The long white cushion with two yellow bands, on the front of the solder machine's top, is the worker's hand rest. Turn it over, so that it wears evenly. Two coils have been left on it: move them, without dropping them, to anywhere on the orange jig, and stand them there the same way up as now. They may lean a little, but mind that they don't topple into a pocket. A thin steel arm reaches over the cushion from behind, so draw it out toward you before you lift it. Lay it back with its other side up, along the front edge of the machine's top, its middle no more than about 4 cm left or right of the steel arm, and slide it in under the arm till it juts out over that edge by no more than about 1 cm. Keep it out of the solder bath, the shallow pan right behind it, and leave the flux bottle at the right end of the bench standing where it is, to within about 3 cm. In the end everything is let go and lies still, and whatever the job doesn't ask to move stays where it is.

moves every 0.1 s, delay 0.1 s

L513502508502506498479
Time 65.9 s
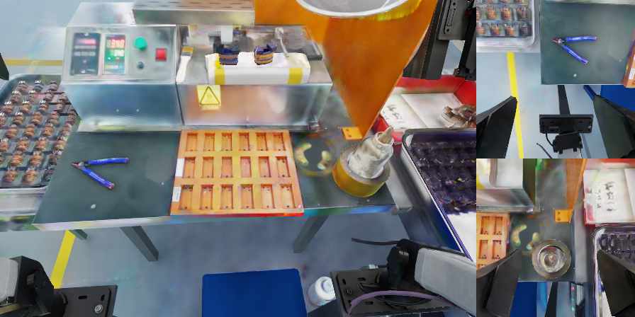C553 R583564348494558582600502506087 L406562336496588548600500508087

L526504516505513496479
L528505518506514496488
L535503522508517494500
L538500525511519493500
L534498522510517494500
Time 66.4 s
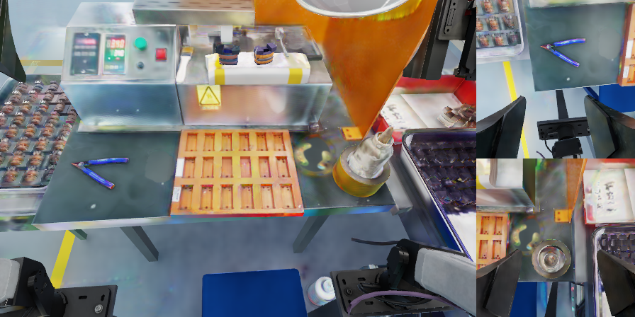C553 R583564348494558582600502506087 L414566341506586550600496494067

L537498523511519493500
L539497525512520493500
L536498522511518493500
L538498524511519493500
L540498526511521492500
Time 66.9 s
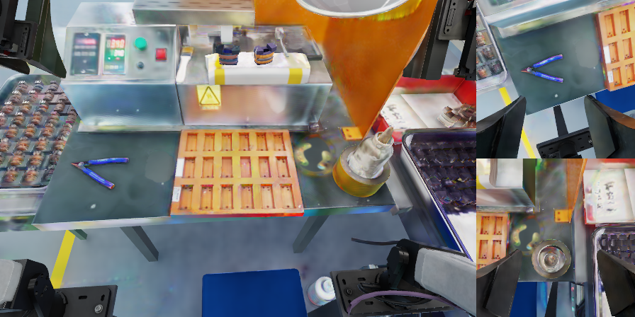C553 R583564348494558582600502506087 L426568348521581554596491475067

L537499523510519493500
L539502525510520493500
L541503526510521492500
L537501524509519493500
L540501525510520492500
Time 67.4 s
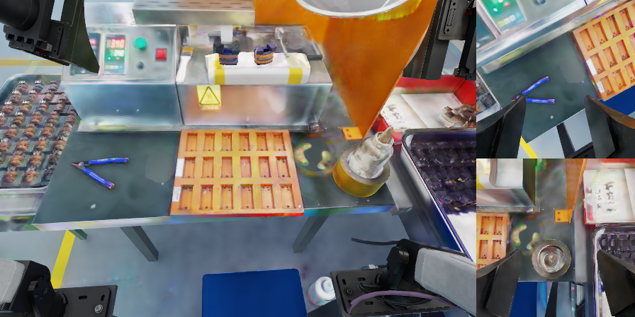C553 R583564348494558582600502506087 L439570356538574555588488454067

L542501525510522492500
L538500522509520493500
L540500523510521492500
L542498524511522492500
L539496521511520492500
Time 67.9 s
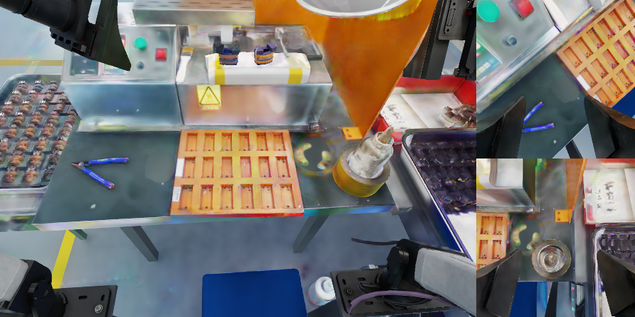C553 R583564348494558582600502506087 L451573364554568550576487436067

L542496522511521492500
L543493524512522491500
L539490522512520491500
L541488523513521491500
L543487523514522490500
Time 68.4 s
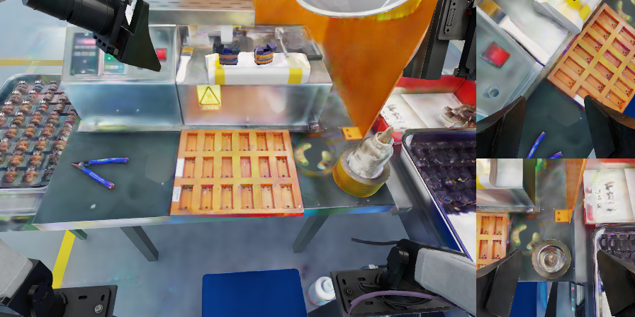C553 R583564348494558582600502506087 L463578371567562541561486422067

L540485521513521491500
L541489520512521490500
L539489518512521491500
L538489517511520491500
L529489511509516492500
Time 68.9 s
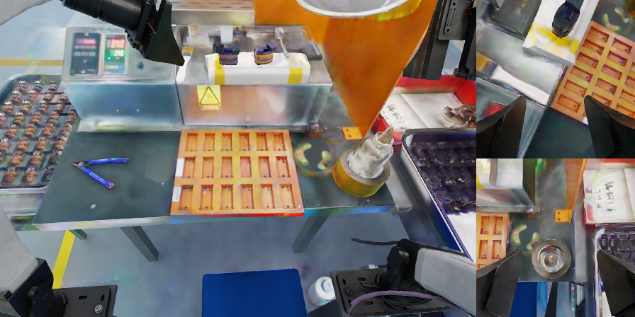C553 R583564348494558582600502506087 L475579380579553532543490410067

L526489508508514493500
L523489507508513493500
L524488508508513493500
L523491506506513494500
L520492504505511494500
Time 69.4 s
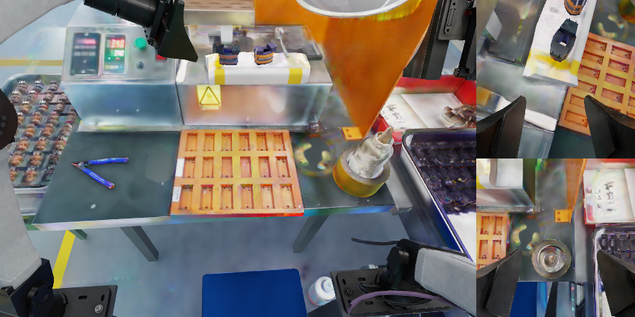C553 R583564348494558582600502506087 L482578384584548526532495406067

L518493501504511495500
L517495499503510495500
L517494500503510495500
L516496498502509495500
L514496497501508496500
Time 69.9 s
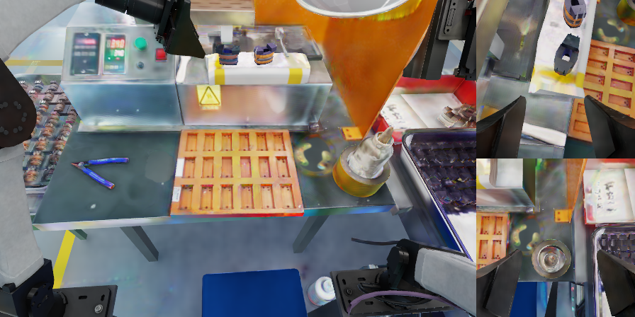C553 R583564348494558582600502506087 L485578387586545523526498404067

L511495495500507496500
L510494495500506496500
L509495494500506497500
L508496494500505497500
L508496494499505497500
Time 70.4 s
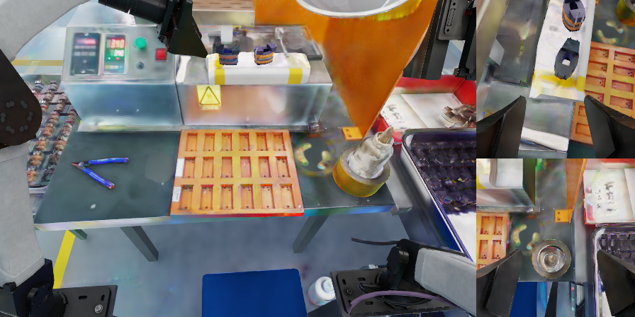C553 R583564348494558582600502506087 L486578387587544521524499403067

L507497495499504497500
L505498497499503498500
L502500498
hold
hold
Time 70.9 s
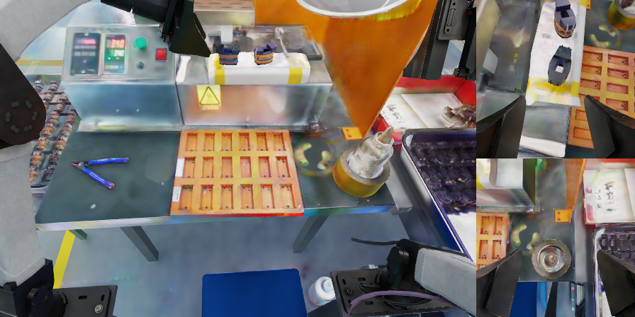C553 R583564348494558582600502506087 L488577386589542518520498402067

hold
hold
L510505501501500498500
L519508502501501496500
L525511503501501495500
L519507503501500495500
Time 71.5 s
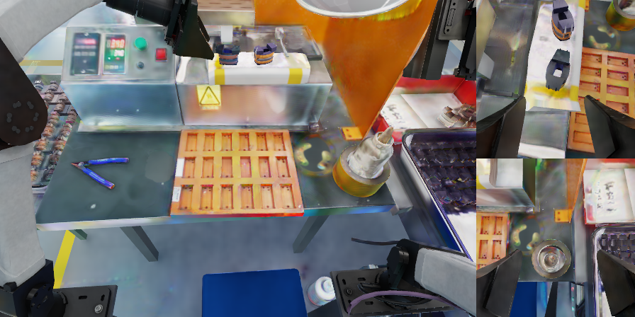C553 R583564348494558582600502506087 L492579385590540516518497402067

L515505505502500495500
L512504506501499495500
L512504505501499495500
L512505504500499496500
L511506503500499497500
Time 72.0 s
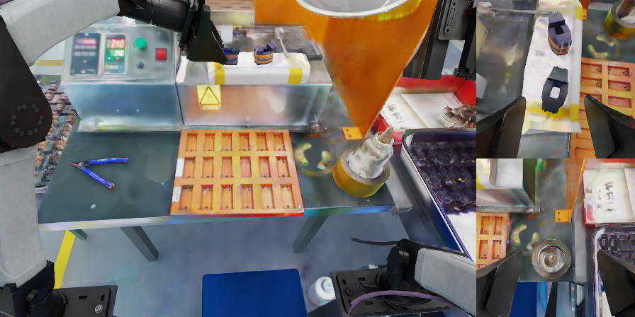C553 R583564348494558582600502506087 L498581386592536515517498401067

L510506504500499497500
L509509504500499497500
L509510503499499497500
L507510503
L505508503
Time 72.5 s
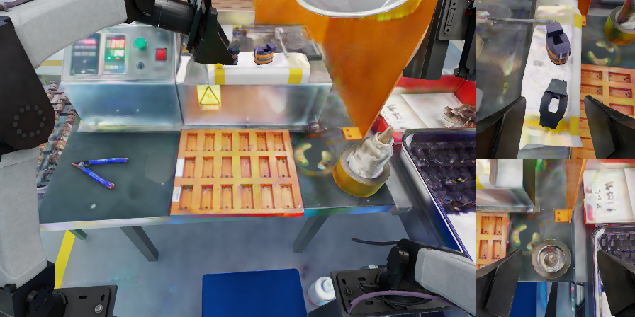C553 R583564348494558582600502506087 L501581386593533515516499401067

L502507503
L501507502
L501508502
L500506502
L500502502
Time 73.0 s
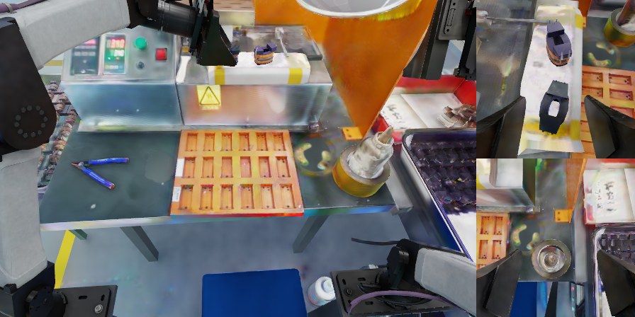C553 R583564348494558582600502506087 L502583386593532515517498401067

hold
hold
hold
hold
L499501500500500500460
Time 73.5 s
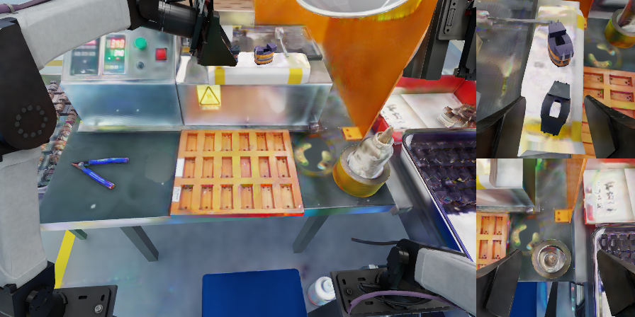C553 R583564348494558582600502506087 L502583387593532516517498402067

L499501500500500500460
L499500500500500500460
L499500500500500500469
L499499500500500500470
L499499500500500500470
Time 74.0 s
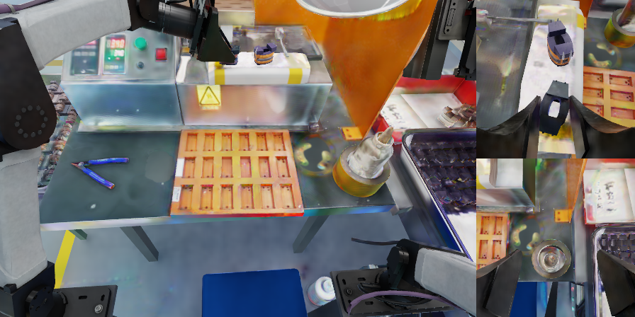C553 R583564348494558582600502506087 L502583386593532516517498402031

L500484494500499500490
L501468487500498500490
L502468479500490500490
L502467471501483500490
L502469465503477500490
L503471469505473500490
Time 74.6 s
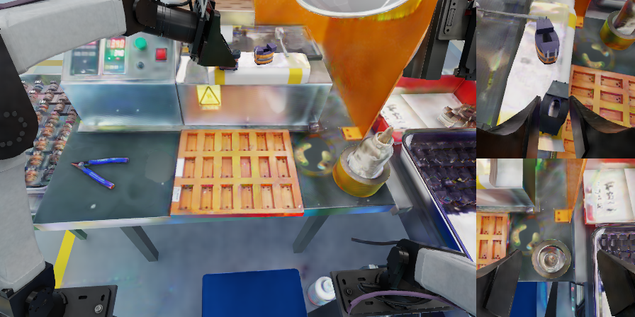C553 R583564348494558582600502506087 L503582376591536522526492404031

L502472479508470499490
L499471485510467498490
L497471489511466497490
L495470491511465496490
L494476494511467496490
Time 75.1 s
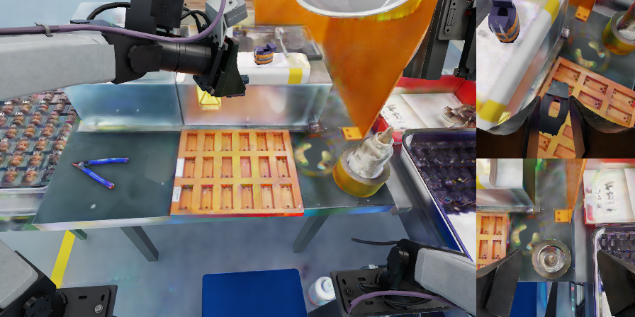C553 R583564348494558582600502506087 L506586361579542546552495415031

L493482494511469495490
L491494499510475495490
L491502503510482494490
L492504507510486493490
L496504508511490492490
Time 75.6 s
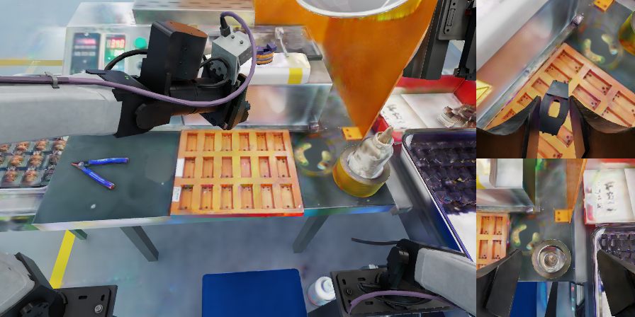C553 R583564348494558582600502506087 L505599355566544561569498427031

L501504508511492492490
L504507508511494492490
L505515509510494493490
L504519508509495494490
L504515509509495494490
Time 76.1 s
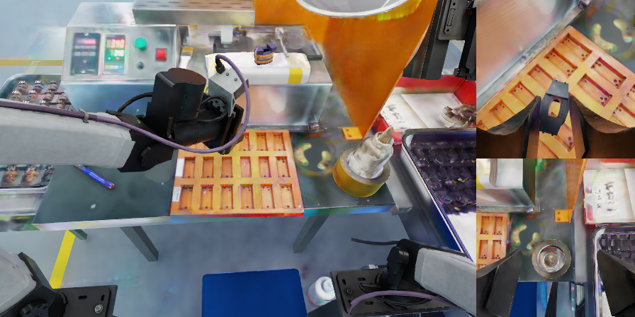C553 R583564348494558582600502506087 L504614352565543563570498429031

L505501511510495493490
L505494513510495493490
L505492513510495493490
L503495512509495494490
L502498510507495495490
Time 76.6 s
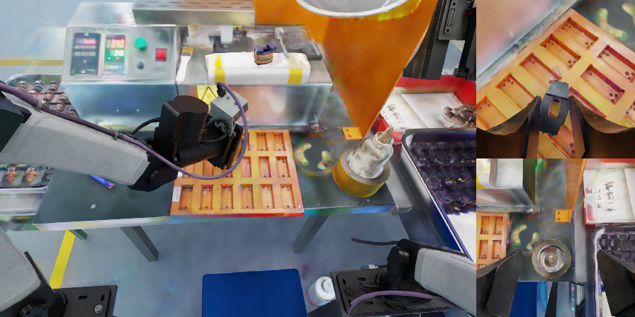C553 R583564348494558582600502506087 L505623352566540564570499429031

L502495510507495495490
L502491510507495495490
L501493509506495496490
L500496508505495497490
L499499507505495497490
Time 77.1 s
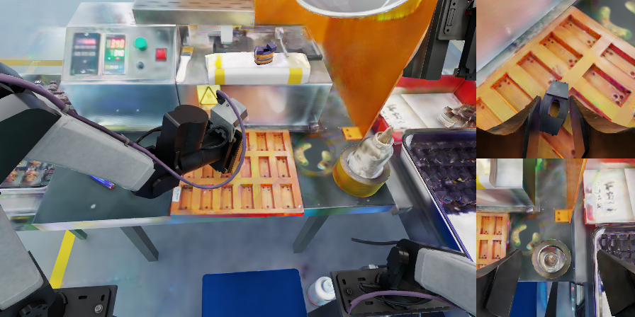C553 R583564348494558582600502506087 L506625353566536565570499429031

L498501506504495498490
L497501505503495499490
L497501505502495500490
L496501504501495501490
L496502504501495501490
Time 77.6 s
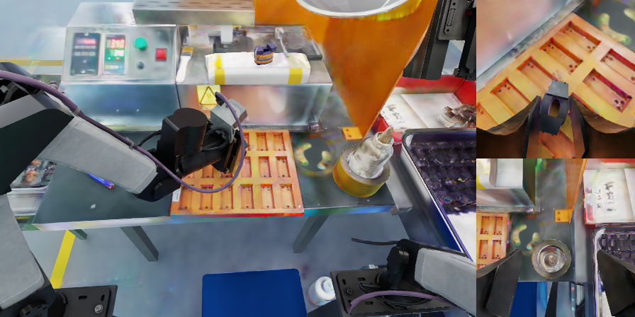C553 R583564348494558582600502506087 L507625353567533566571499429031

L496502504501495501490
L496502504501495501490
L496502503500496501490
L496502503500497501490
L496502502
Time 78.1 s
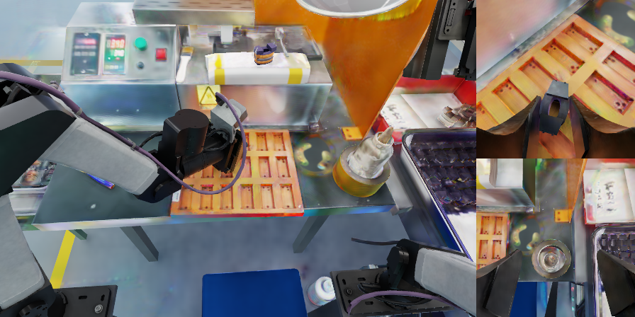C553 R583564348494558582600502506087 L507625354565533568572500431031

L496502502
L497502501
L498502500
L498502500
L499502499
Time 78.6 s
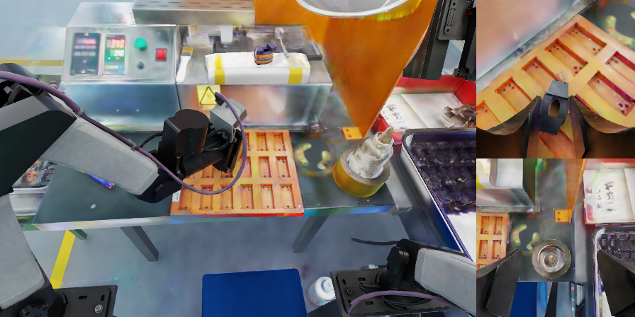C553 R583564348494558582600502506087 L506625354564532569573500432031

L499502499
L500502498
L499502499
L499501499
L499502499
L500501498
L500501498
L500502499
L499502499500500501536
L499501499500500500536
L500501499500500500530
L504492504
L505488505503500497500
L505488506503500497500
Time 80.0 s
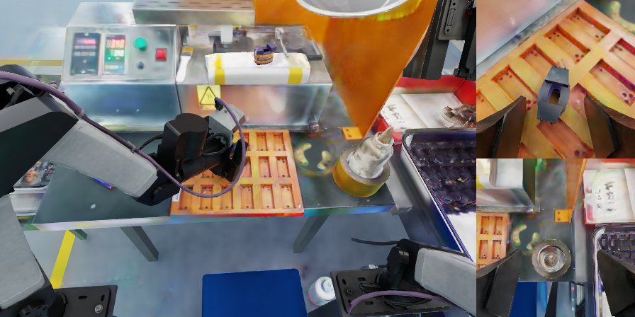C553 R583564348494558582600502506087 L505628353563537568573500432066

L505488505503500497500
L503466502503500497500
L500444499503500497500
L501423502502504498500
L504411506502508498500
L508418508499513502500
L505436505495517507500
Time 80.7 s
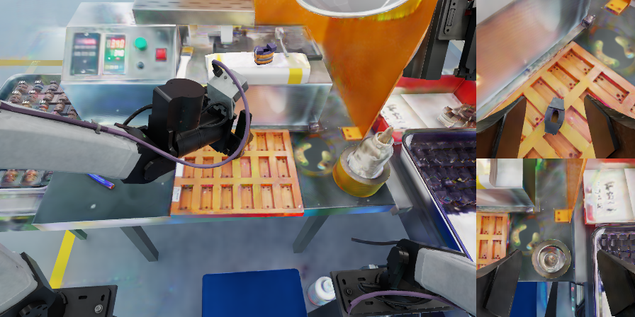C553 R583564348494558582600502506087 L507600357567529569572501430066

L505449506492521510500
L505453507491523510500
L504466513491521508500
L504487518490518508500
L503508516489515509500
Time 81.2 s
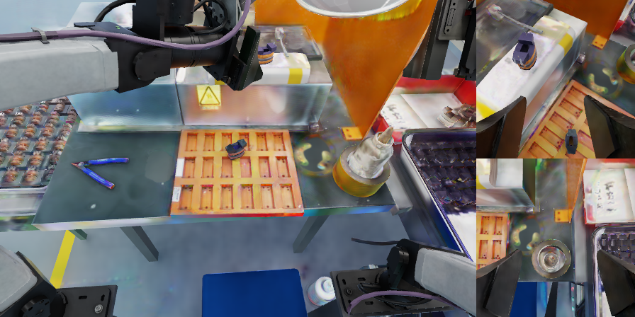C553 R583564348494558582600502506087 L510574369576532557559503419066

L502515507490512508500
L501509505493511505500
L501500506495510502500
L502495511497508501500
L501497510497507501500
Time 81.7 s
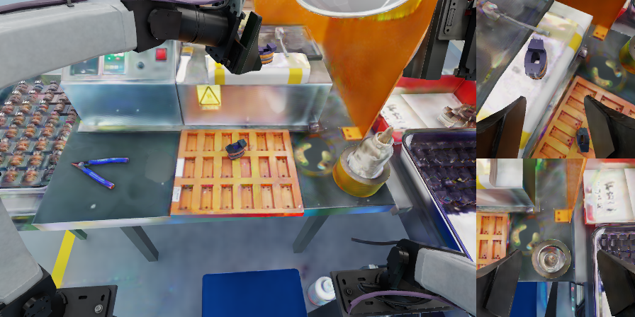C553 R583564348494558582600502506087 L511576377577541549553501415066

L501500506497507501500
L501502503497507501500
L500501502497506501500
L500500503497506500500
L501499503498506500500
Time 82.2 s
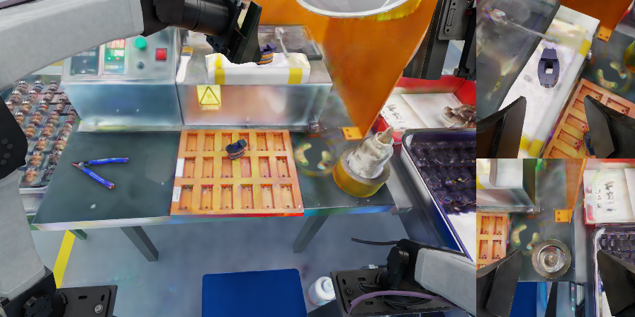C553 R583564348494558582600502506087 L511575381578542546551500414066

L500499504498506500500
L500501501498505500500
L500501498498505500500
L500502495498505500500
L501501495498505499500
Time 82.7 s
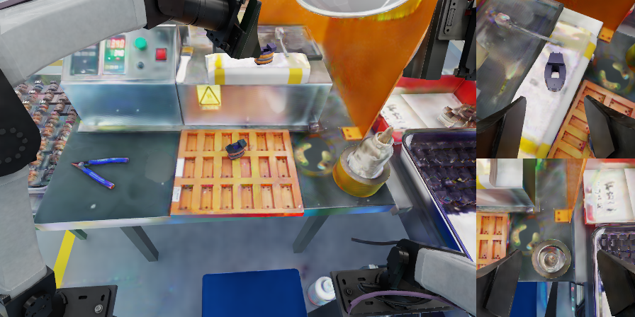C553 R583564348494558582600502506087 L511575383578543546550501413066

L501500496498505499500
L501500496498504499500
L500500497498503500500
L500501498
hold
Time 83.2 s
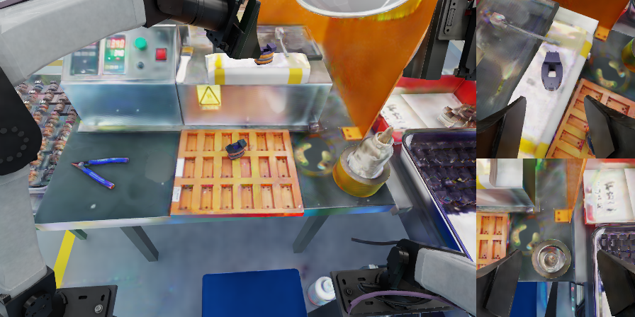C553 R583564348494558582600502506087 L511575382580543542547499412066

hold
hold
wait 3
L508505506502501497500
L515510510503502496500
L519513513503502494500
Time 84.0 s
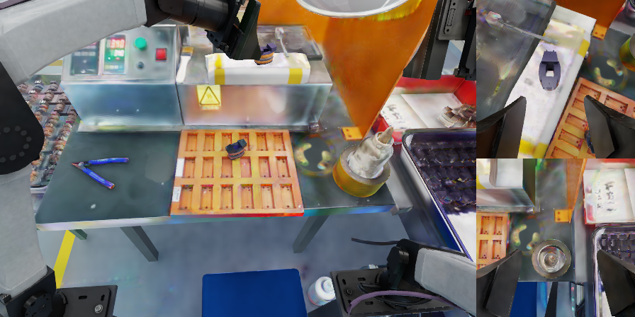C553 R583564348494558582600502506087 L512577383581542541546498411066

L517510510503501495500
L517505508503501495500
L517501505503502494500
L516502505503501494500
L516503505502501494500
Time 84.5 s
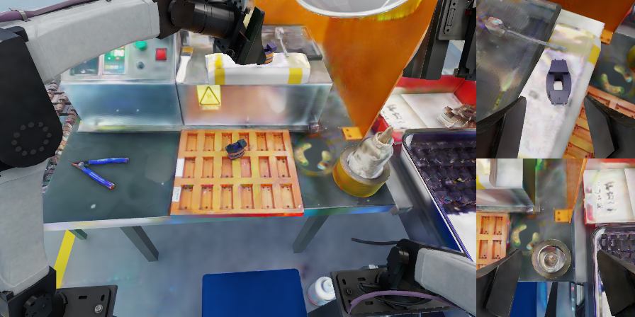C553 R583564348494558581600502506087 L515581388582539541545499411066

L515502504502501495500
L515503502501501495500
L515503501501502495500
L516502501501502495500
L514500499501502495500
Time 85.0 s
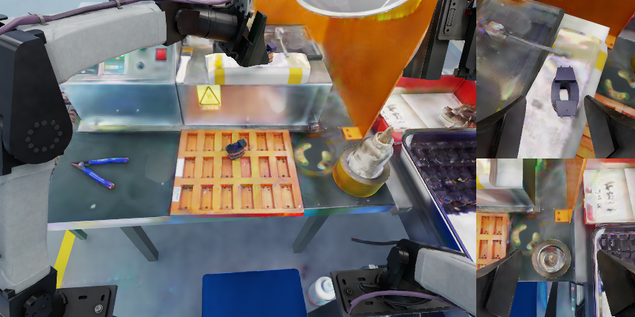C553 R583564348494558581600502506087 L517583390583536541545499410066

L513498498501501496500
L511495497501501496500
L511495496501501497500
L511496496501501497500
L510496496501501497500
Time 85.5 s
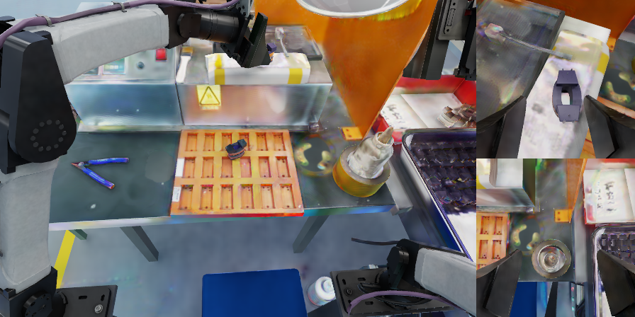C553 R583564348494558581600502506087 L518584390584535541544499410066

L509497496
L505500498
L501502499
L499504499
L498505499
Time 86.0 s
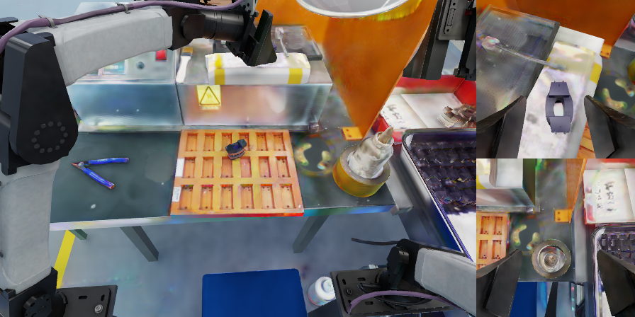C553 R583564348494558581600502506087 L521582390585532541544499410066

L498505499
L499503499
L499502500
hold
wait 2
R486504502500504507500 L499501500500500501460
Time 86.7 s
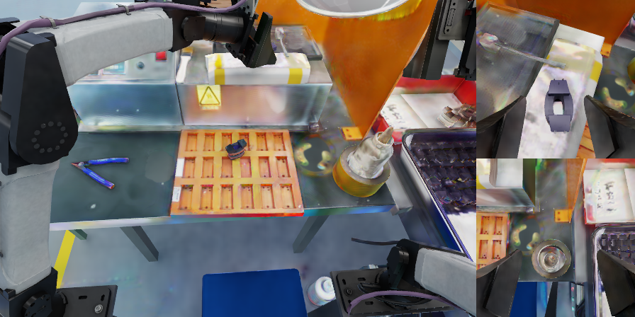C553 R583564348494558581600502506087 L521583390585532541544499410066

R472509505500509514500 L499501500500500501460
R461513507500513519500 L499501500500500501460
R461511509502518522500 L499501500500500501471
R479501509504517516500 L499501500500500501471
R481498510505519517500 L499501500499500500471
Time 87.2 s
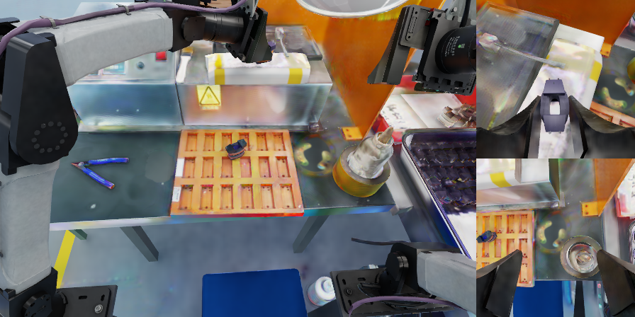C553 R567571348487561578598521500087 L521583390585532541543499410030

R477499512505520519500
R469503512505520521500 L496487494500498500490
R469504512504520521500 L494474487
R479500513505519518500 L492467485500497500490
R482499514505519517500 L483467475501493500490
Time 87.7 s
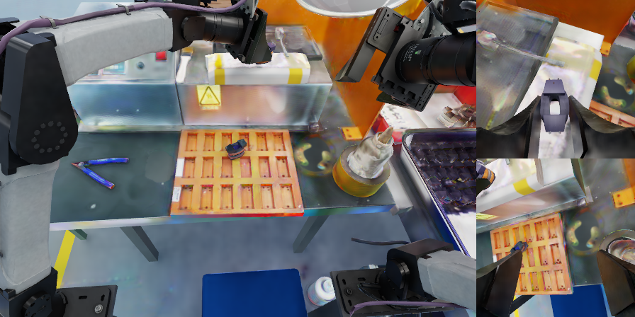C553 R555574349488558580590540484087 L520583389585534540543497410030

R482501514504518517500 L474469467502488499490
R478504514503517517500 L468471462503485498490
R485503512503514513500 L476471476505486497490
R486503512503514513500 L477472482507485496490
R485503512503514513500 L475472483508484496490
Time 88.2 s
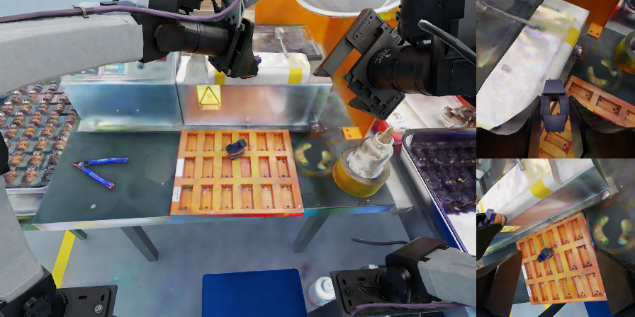C553 R547576352490556582579554472087 L511583375579540547552496415030

R479504513503514515500 L469473476508482496490
R484504512503512512500 L477464484510485494490
R486504513503513513500 L477465486511485493490
R486503514503514514500 L475474487511484493490
R481504514503514515500 L469486481509482495490
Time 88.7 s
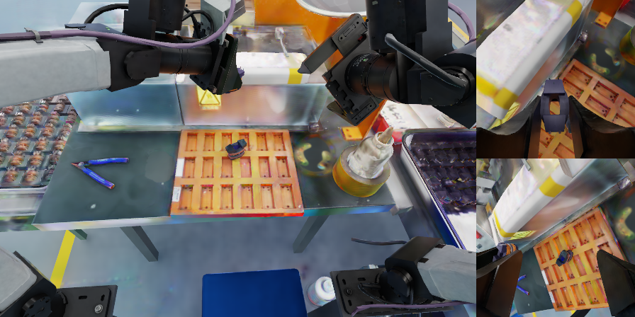C553 R539579354491555583567565464087 L501585363571541557564497423030

R486504512502512512500 L477481488509485494490
R487504513503512512500 L482485496510489493490
R487504515503513513500 L484493501510492492490
R482507517503514515500 L482506499509493493490
R486506514502511512500 L486498502509494494490
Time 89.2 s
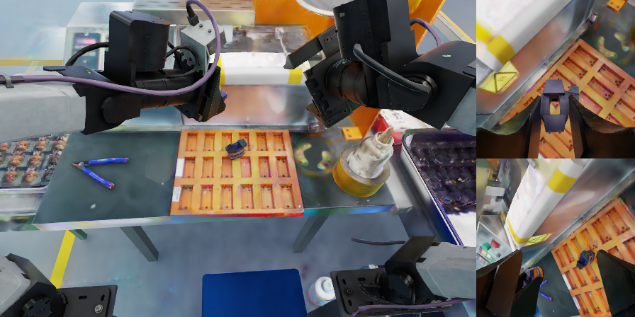C553 R532581357492554584553573457087 L493596355565543562570498428030

R487506518503512513500 L487494506510495493490
R486506521503513514500 L487492510512495491490
R482509525503513515500 L484502508512495492490
R485508520502511512500 L488497508511496493490
R488504522503511513500 L492497508511497493490
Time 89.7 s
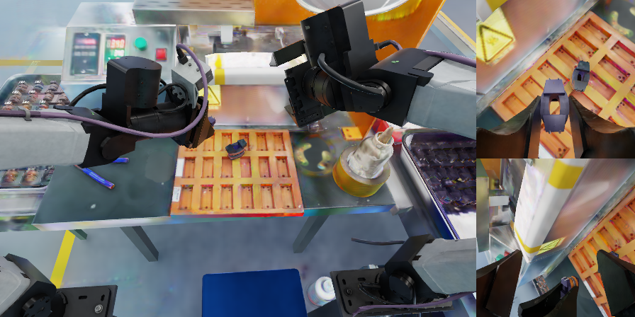C553 R525587364494555583537579451087 L487609352563544564572498431030

R488502526504512514500 L493500510512498492490
R487502529504512515500 L491512507510498493490
R490500526504511513500 L492511507508499495490
R491493525506510513500 L497504508509499494490
R491488524507510512500 L501496511510500494490
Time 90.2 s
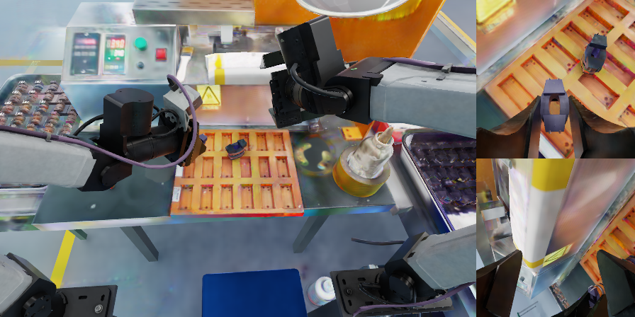C553 R520593370495556583523582447087 L483620351562542566573497432030

R492489524506509511500 L502497510510500494490
R494490522505508510500 L500497509509500495490
R496490519505508508500 L500495509509500495490
R496490516505507507500 L500491510509500495490
R497490516505507507500 L500491509508499496490
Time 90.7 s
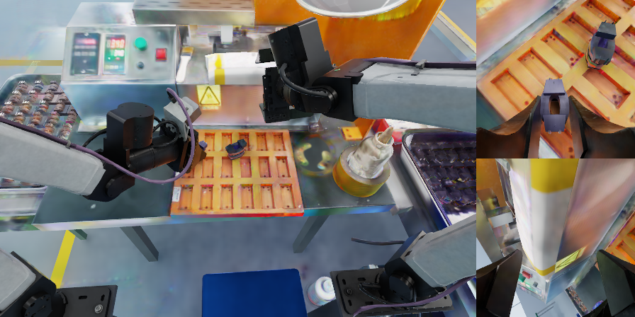C553 R517594374494554584512584447087 L483625352564539566573498432030

R498491515504506506500 L499494507507499497490
R498492515504506505500 L499496506506499497490
R498491515504506505500 L498499505505499498490
R499492514504506504500 L497499504504499498490
R501491512504505503500 L497500503503499499490
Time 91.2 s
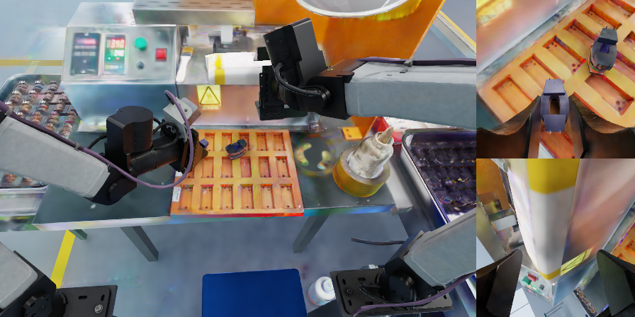C553 R516594376494554584508584447087 L484625353565535568573499431030

R502490511504505503500 L496499502
R502490510504504502500 L496499502
R502490510504504502500 L496499502
R502491510504504502500 L496500502
R502492508503504502500 L496499502
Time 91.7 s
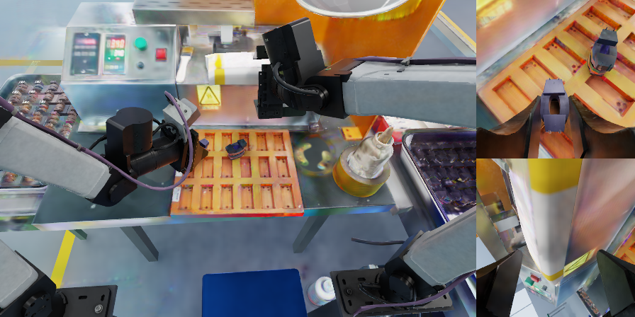C553 R516593377495552585505585448087 L484625353565534568573499431030

R502496506502503501500 L497499502
R502498503 L497499502
hold
hold
hold
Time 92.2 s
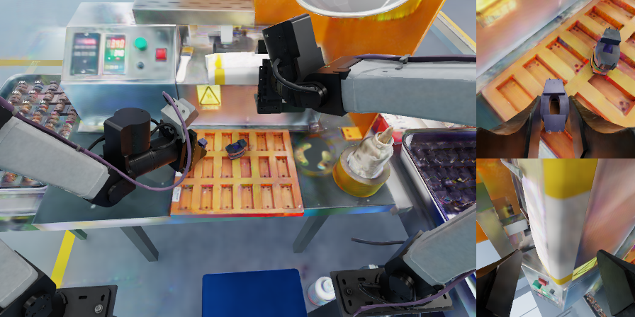C553 R516592379497550586503587450087 L483625354564533569573499432030

hold
R499511506 L500500500500500500540
R499522512 L500500500500500500540
R499525511 L498485498500500500540
R499523506 L495470496500500500520
R498516500 L495461495501500500516
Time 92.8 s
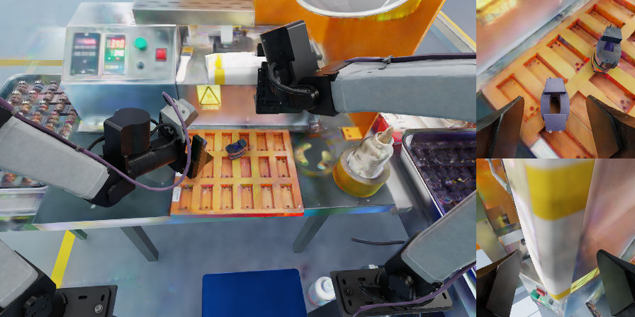C553 R517596384499550587501587451087 L482624353564535569573499432079

R498517497499497499500 L489454493501497499508
R499522495498497498500 L483459490498495501500
R499524493497497498500 L480467491497494502500
R500523493497497498500 L474470491496491502500
R500520493497497497500 L469474491495488502500
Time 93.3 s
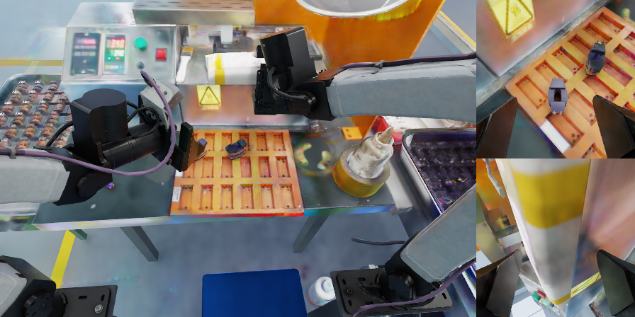C553 R516598384498548588500588452087 L476609349562533572576500435086

R500515494497497498500 L469475492495487502500
R500513489497497498500 L467472491495486502500
R500514484497497498500 L465471490495485502500
R500514482497497497500 L466471491495485501500
R501510479497497498500 L465470490495484501500
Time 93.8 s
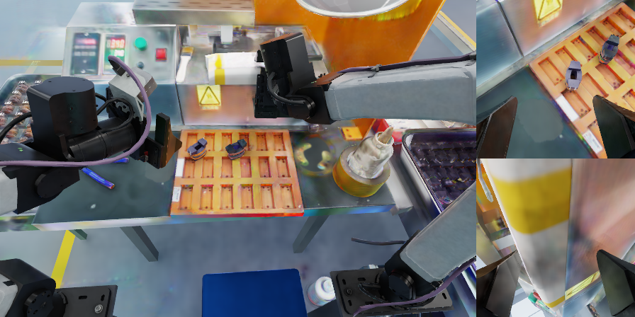C553 R517600384498548588500588452087 L464601345549538578584501446086

R502509477497498498500 L466471489495485501500
R502508475497498497500 L467473488495486501500
R501508478497498497500 L475478491497489500500
R502509482496497497500 L486485494498492499500
R502509484496497497500 L493489496498495499500
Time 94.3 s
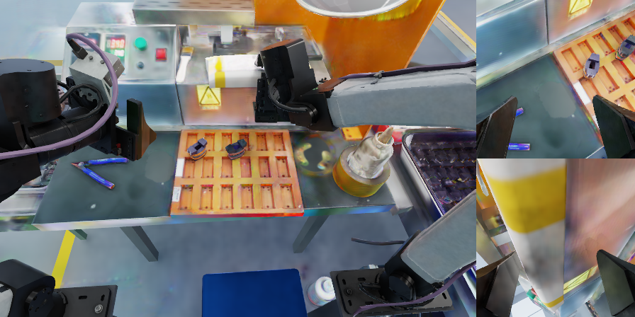C553 R517600381498547588500588453087 L454596342538543582590501457086

R502501485496497497500 L496487499500496498500
R502494485496497497500 L498484500501497498500
R502490485496497497500 L498481502503497497500
R501487486497497498500 L498481502503497497500
R500486488497497498500 L498483502503497498500
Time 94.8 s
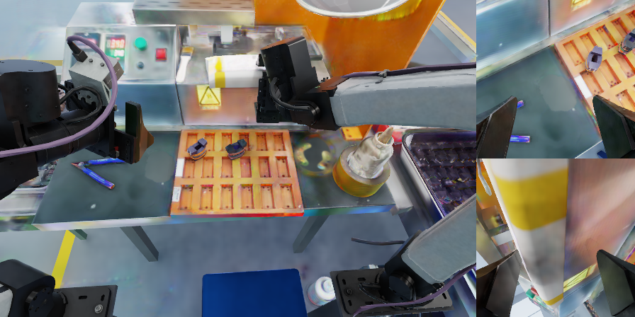C553 R517599380499549587501587451087 L453595341537545581591501459086

R499485489498497499500 L499488501502498498500
R498485489498497499500 L499495500
R499489489498497499500
R499491489498497499500
R498493490504497499500
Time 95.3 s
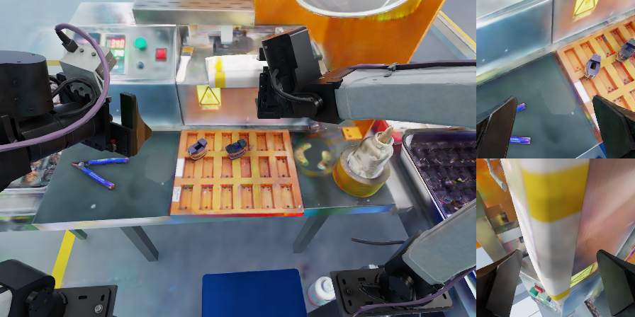C553 R518596380499549587502587451087 L453592342536543583592500460086

R498493491511497500500
R498493492516498500500
R499494493519498500500
R497488496522498500500
R497486498523498501500
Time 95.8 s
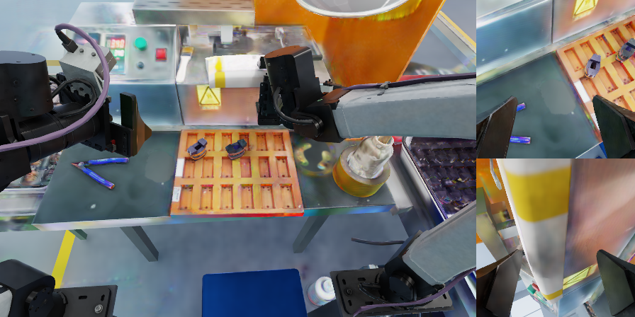C553 R518597379499537593501593463087 L453592342536543583592500460086

R496488498523498500500
R495493498522498499500
R495495497522498499500
R496492496523498500500
R497490495518498500500
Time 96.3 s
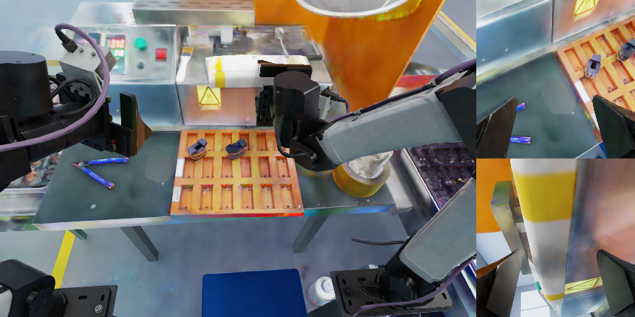C553 R518597381498513599501599487087 L453592342536543583592500461086

R497487494512498500500
R498486495508498500500
R498486495506498501500
R498488495505498502500
R498490495505498502500
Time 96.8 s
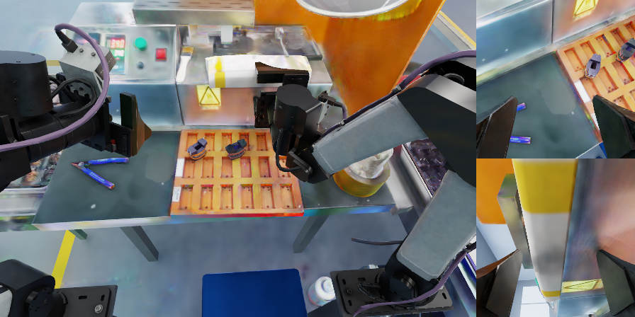C553 R517597380497505600503600495087 L453592342536543583592500461086

R499491496504498501500
R499495497
R499499498
R499502498
R499503498
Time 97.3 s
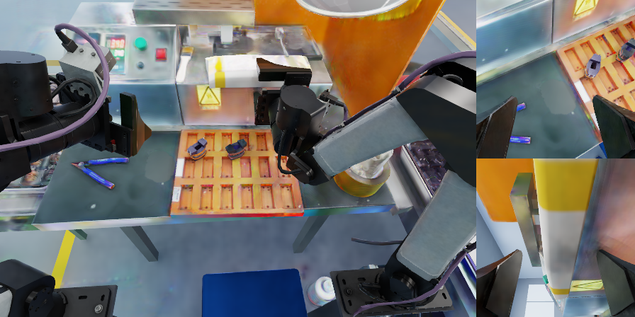C553 R517594379497500600501600500087 L453592342536543583592500461086

R499504498
R499504499
R500504499
R499504499
R499504499
R499503500
R499503500
R499503500498500499460
R499502500499500499460
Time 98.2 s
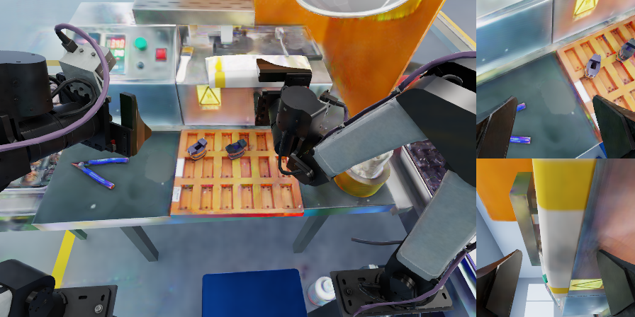C553 R517594379496501600502600499071 L453592342536543583592500461086

R500500500499500500460
R500498500500500501460
R500498500500500501460
R500501500500500500472
R500499501501500501472
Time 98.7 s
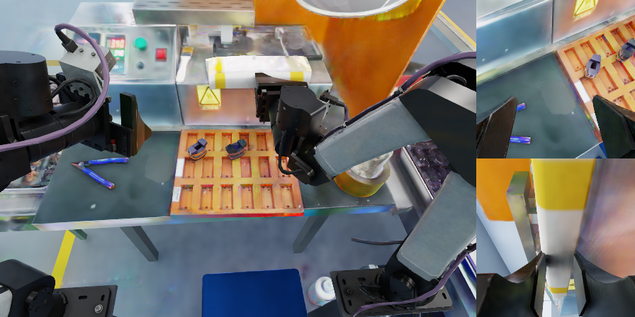C553 R517595379496502600502600498029 L453592342536543583592500461086

R500499501501500501472
R500498488
R500497475
R500491463501501498490
R498484459501501496490
R501484472501503496490
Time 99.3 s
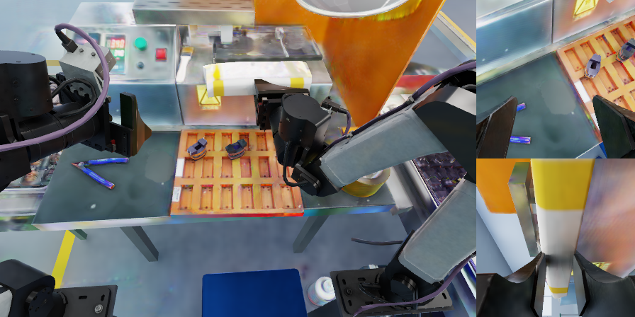C553 R514593369492502600503600498029 L453592342536543583592500461086

R502476473501505491490
R501474470500506485490
R500482475500505472490
R505492488500506462490
R508505501501507446490
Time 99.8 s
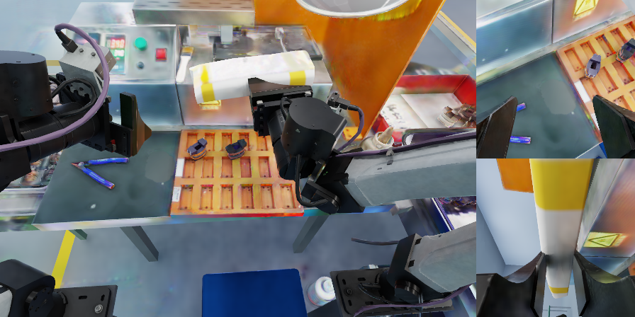C553 R512582357491499600520598503029 L453592342536543583592500461086

R506506505502506435490
R506500504503505427490
R504495503504504423490
R504495501505503419490
R506498502504503416490
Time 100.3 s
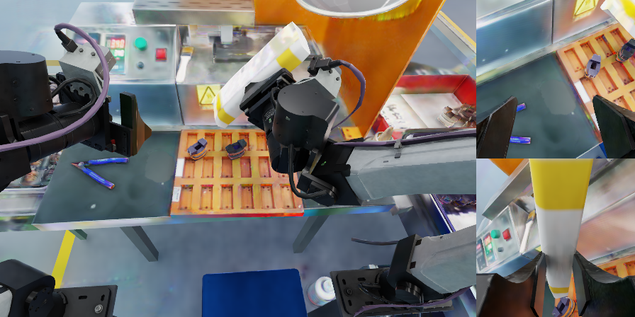C553 R513583358493501600586551506029 L453592342536543583592500461086

R506502502504504414490
R505504503503504412490
R505504502503504412490
R505500502504504413490
R505497502505504416490
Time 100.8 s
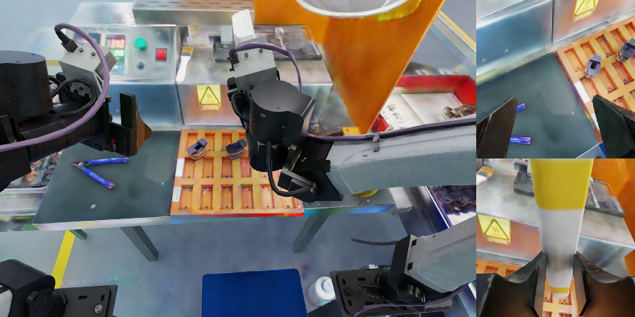C553 R514585358493502600587451507029 L453592342536543583592500461086

R503494502505503420490
R502490502506503431490
R501488502506503441490
R508492504506503456490
R517498507505503467490
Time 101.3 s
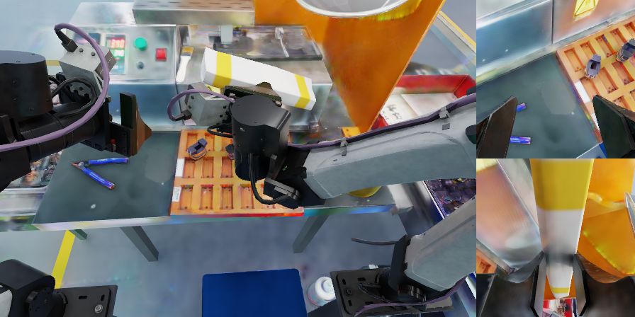C553 R515584359494503600520402504029 L453592342536543583592500461086

R525506513503503477490
R526512517502502484490
R520510517502500491490
R512508515502498495490
R507508513502497498490
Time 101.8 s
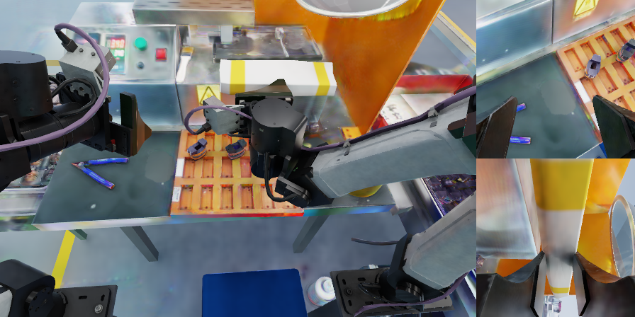C553 R524587363497502600499400502029 L453592342536543583592500461086

R505509512501497499490
R505509511
R503508509
R503508509
R504509508
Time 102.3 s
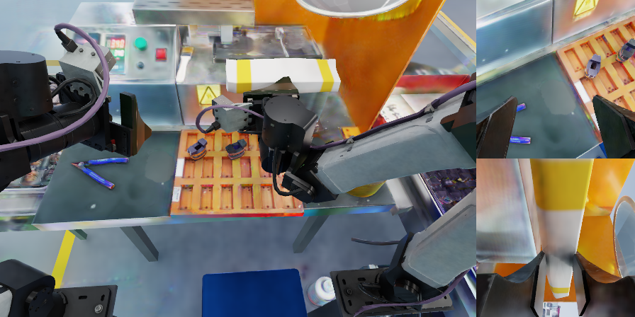C553 R527589367495502600498400502029 L453592342536543583592500461086

R505510508
R504508508
R502506506
R500505504
R500504502
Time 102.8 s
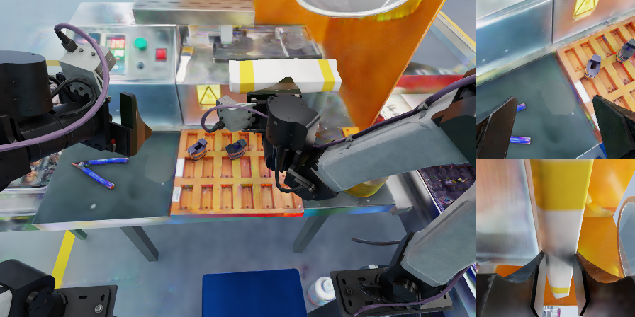C553 R528590369495502600498400502029 L453592342536543583592500461086

R500504502
R500505502
R501504502
R501504502
R501501501
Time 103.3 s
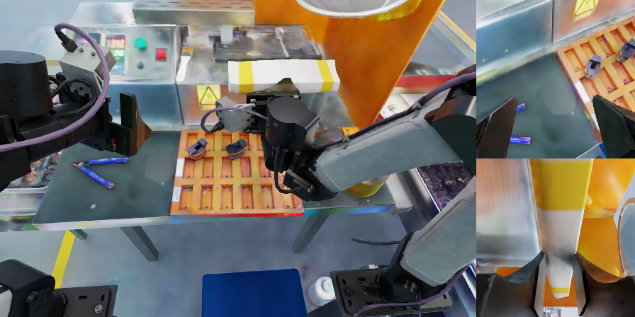C553 R528591369494502600498400502029 L453592342536543583592500461086

hold
hold
hold
hold
hold
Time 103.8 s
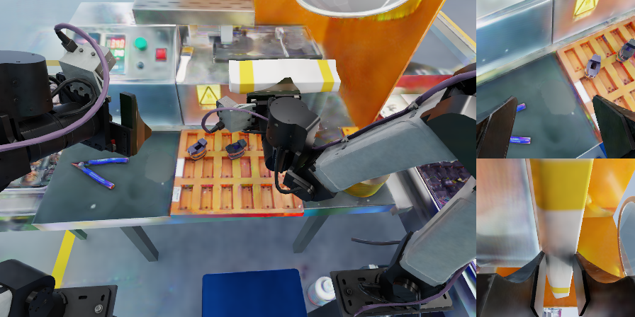C553 R528591369495501600498400501029 L453592342536543583592500461086

R497505503
R494509507500502500490
R494508513
R495500517
R496498518
R497498513
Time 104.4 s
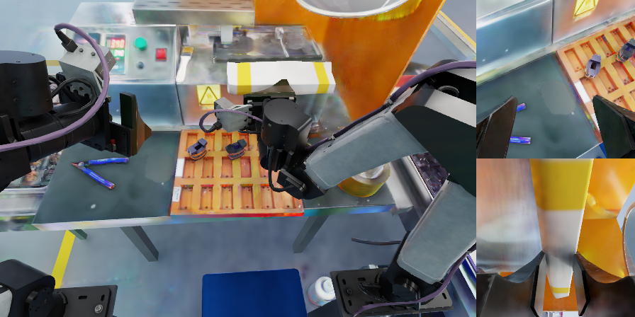C553 R527594373496501600499400501029 L453592342536543583592500461086

R496498511
R496498510
R495498512
R495498513
R495499513
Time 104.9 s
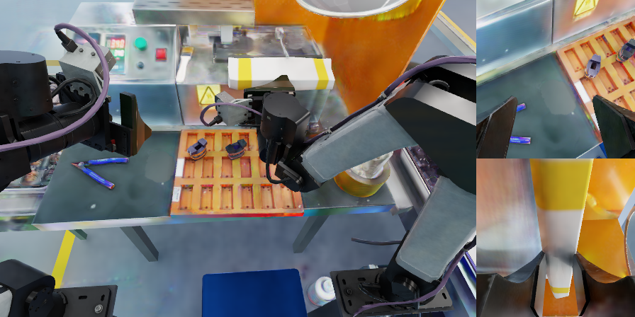C553 R528594376497501600499400501029 L453592342536543583592500461086

R495499511
R495499508
R495499506
R495499505
R495499504
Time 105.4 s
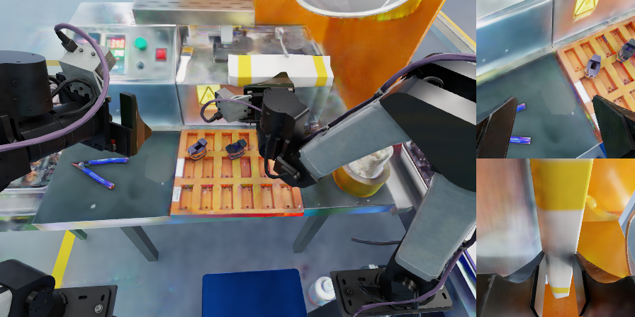C553 R528594378497500600499400500029 L453592342536543583592500461086

R495499504
R495499504
R496500503
R498501502
hold
hold
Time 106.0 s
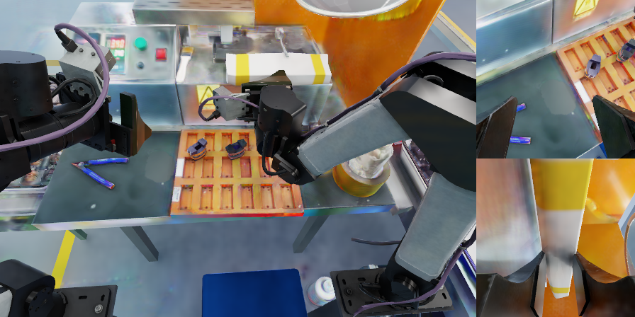C553 R526594379496501600498400501029 L453592342536543583592500461086

hold
hold
R500500500500500500540
R500500500500500500540
R500500500500500500540
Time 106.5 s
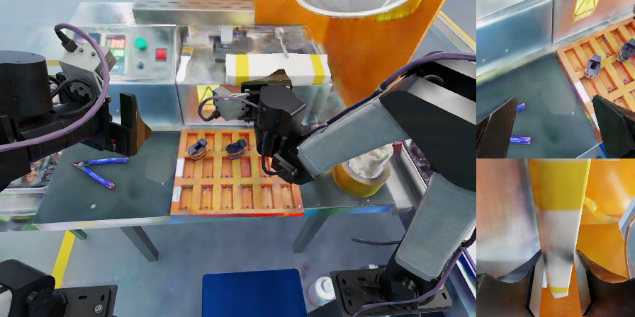C553 R526594379496501600498400501066 L453592342536543583592500461086

R500500500500500500522
R500500500500500500517
R500500500500500500507
hold
hold
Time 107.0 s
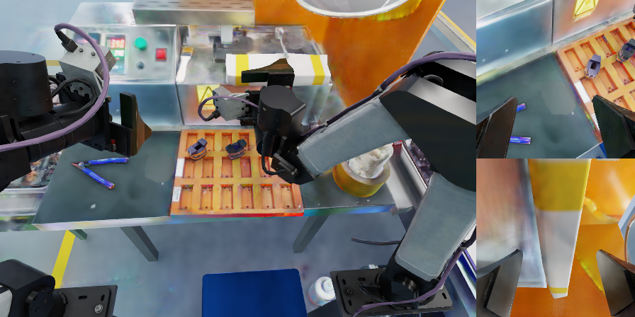C553 R526594379496502600498400501086 L453592342536543583592500461086

hold
R502500485500499500500
R504499470500498500500
R507499457500497500500
R506491462502498502500
R507484477503501527500
R509485489501504550500
R510489492498504567500
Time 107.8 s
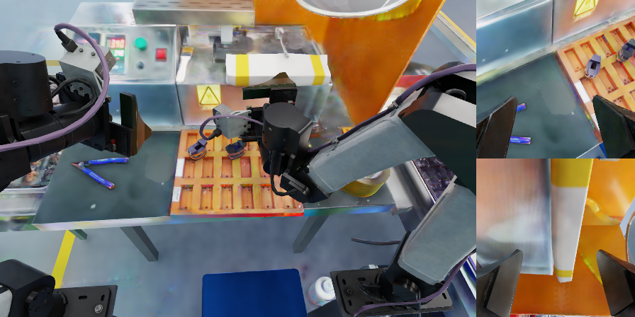C553 R526595370491503599510401504086 L453592342536543583592500461086

R509492493496504576500
R507497493495503580500
R506501495493502581500
R505504495493501581500
R503505494493500582500
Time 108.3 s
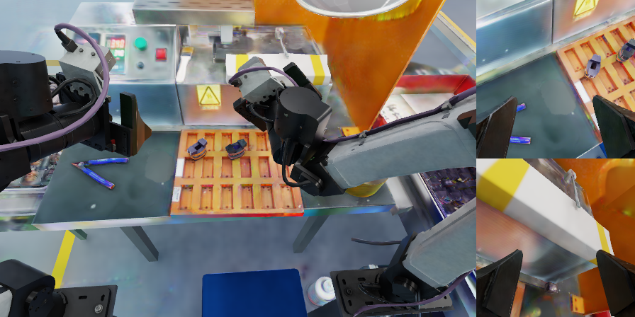C553 R528592370494500600586449506086 L453592342536543583592500461086

R500505493495499560500
R498503493496499538500
R498501504498499520500
R500500513499499511500
R501498519500499507500
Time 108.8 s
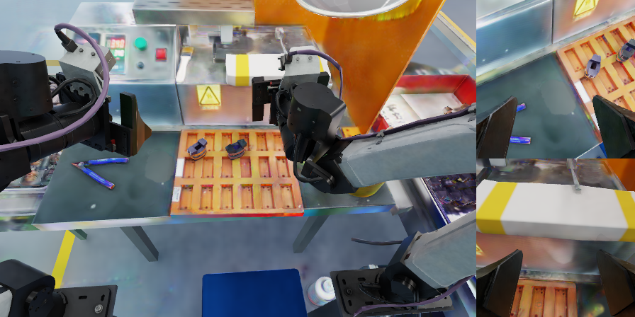C553 R528594371494502600600494506086 L453592342536543583592500461086

R497498514500499505500
R495498511500498504500
R495497510500498503500
R497498512
R498499511
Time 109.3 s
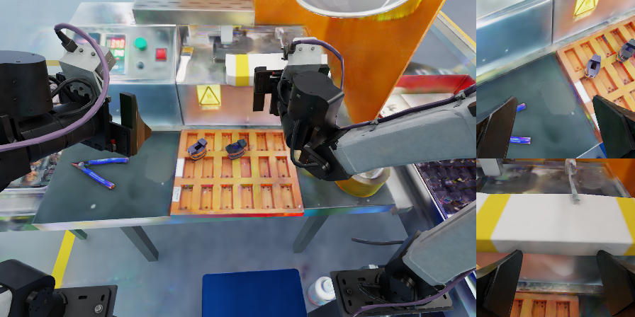C553 R528594377494502600600497506086 L453592342536543583592500461086

R498500509
R498500508
R498499508
R498499508
R498499505
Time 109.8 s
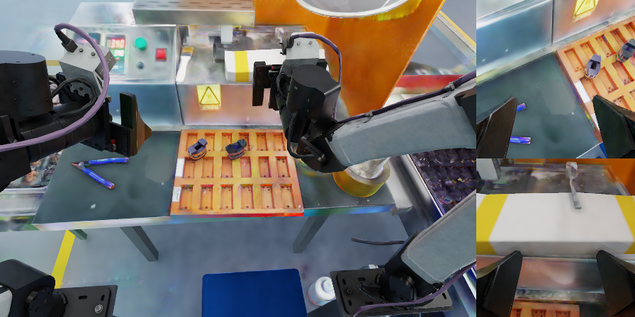C553 R528594381494502600600496507086 L453592342536543583592500461086

R499499502
hold
hold
hold
hold
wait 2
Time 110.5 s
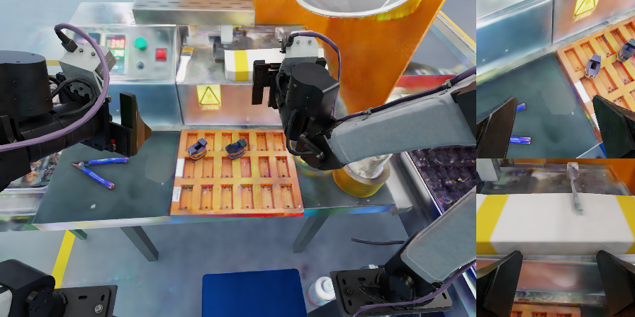C553 R527594381493502600600498507086 L453592342536543583592500461086

hold
hold
hold
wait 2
R500494486
R501490475
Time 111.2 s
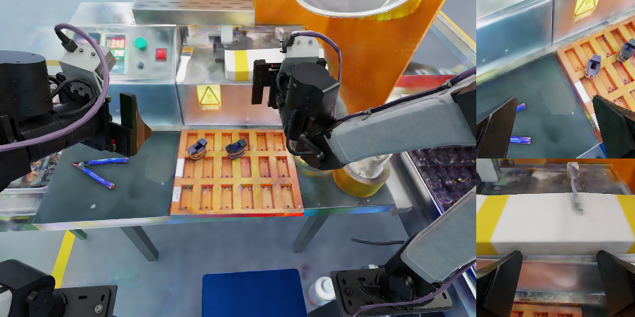C553 R527594381493503600600498507086 L453592342536543583592500461086

R502487467
R504490472
R507487469
R510484463498504498500
R509488467498504498500
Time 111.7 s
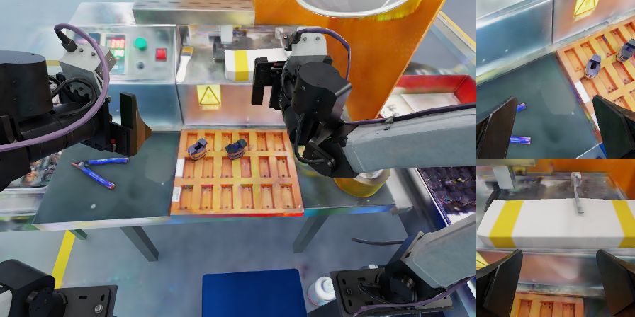C553 R526586371490500600600500510086 L453592342536543583592500461086

R510495479499504498500
R511511491497505496500
R509518494496504495500
R508515495496503496500
R507514495497503496500
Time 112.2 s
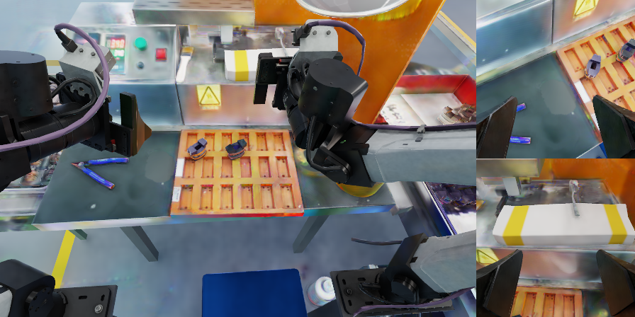C553 R527582367492499600600501508086 L453592342536543583592500461086

R505510495498502497500
R503505496
R501500498
R500498500
R500497500
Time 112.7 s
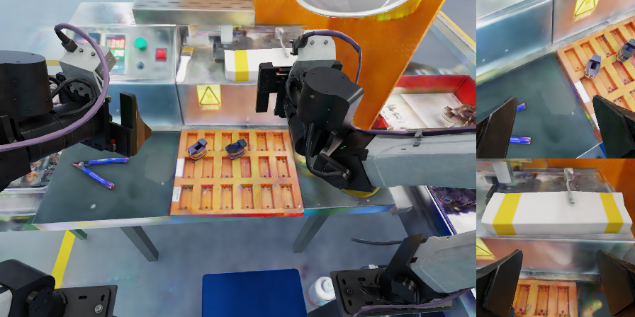C553 R528585366494502600600498506086 L453592342536543583592500461086

R499497500
R499497500
R500497500
R500497500
R500497500
R500497500
R500497500
R499497500
R499498500
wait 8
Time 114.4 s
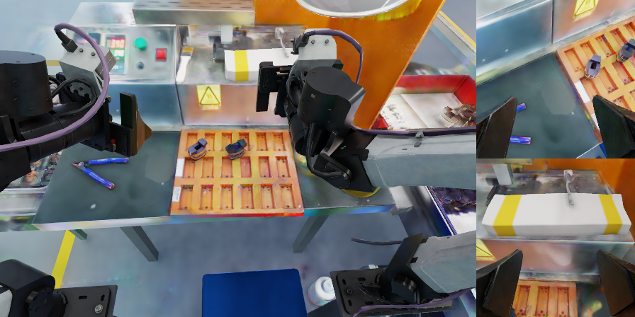C553 R528585366494501600600498506086 L453592342536543583592500461086

done
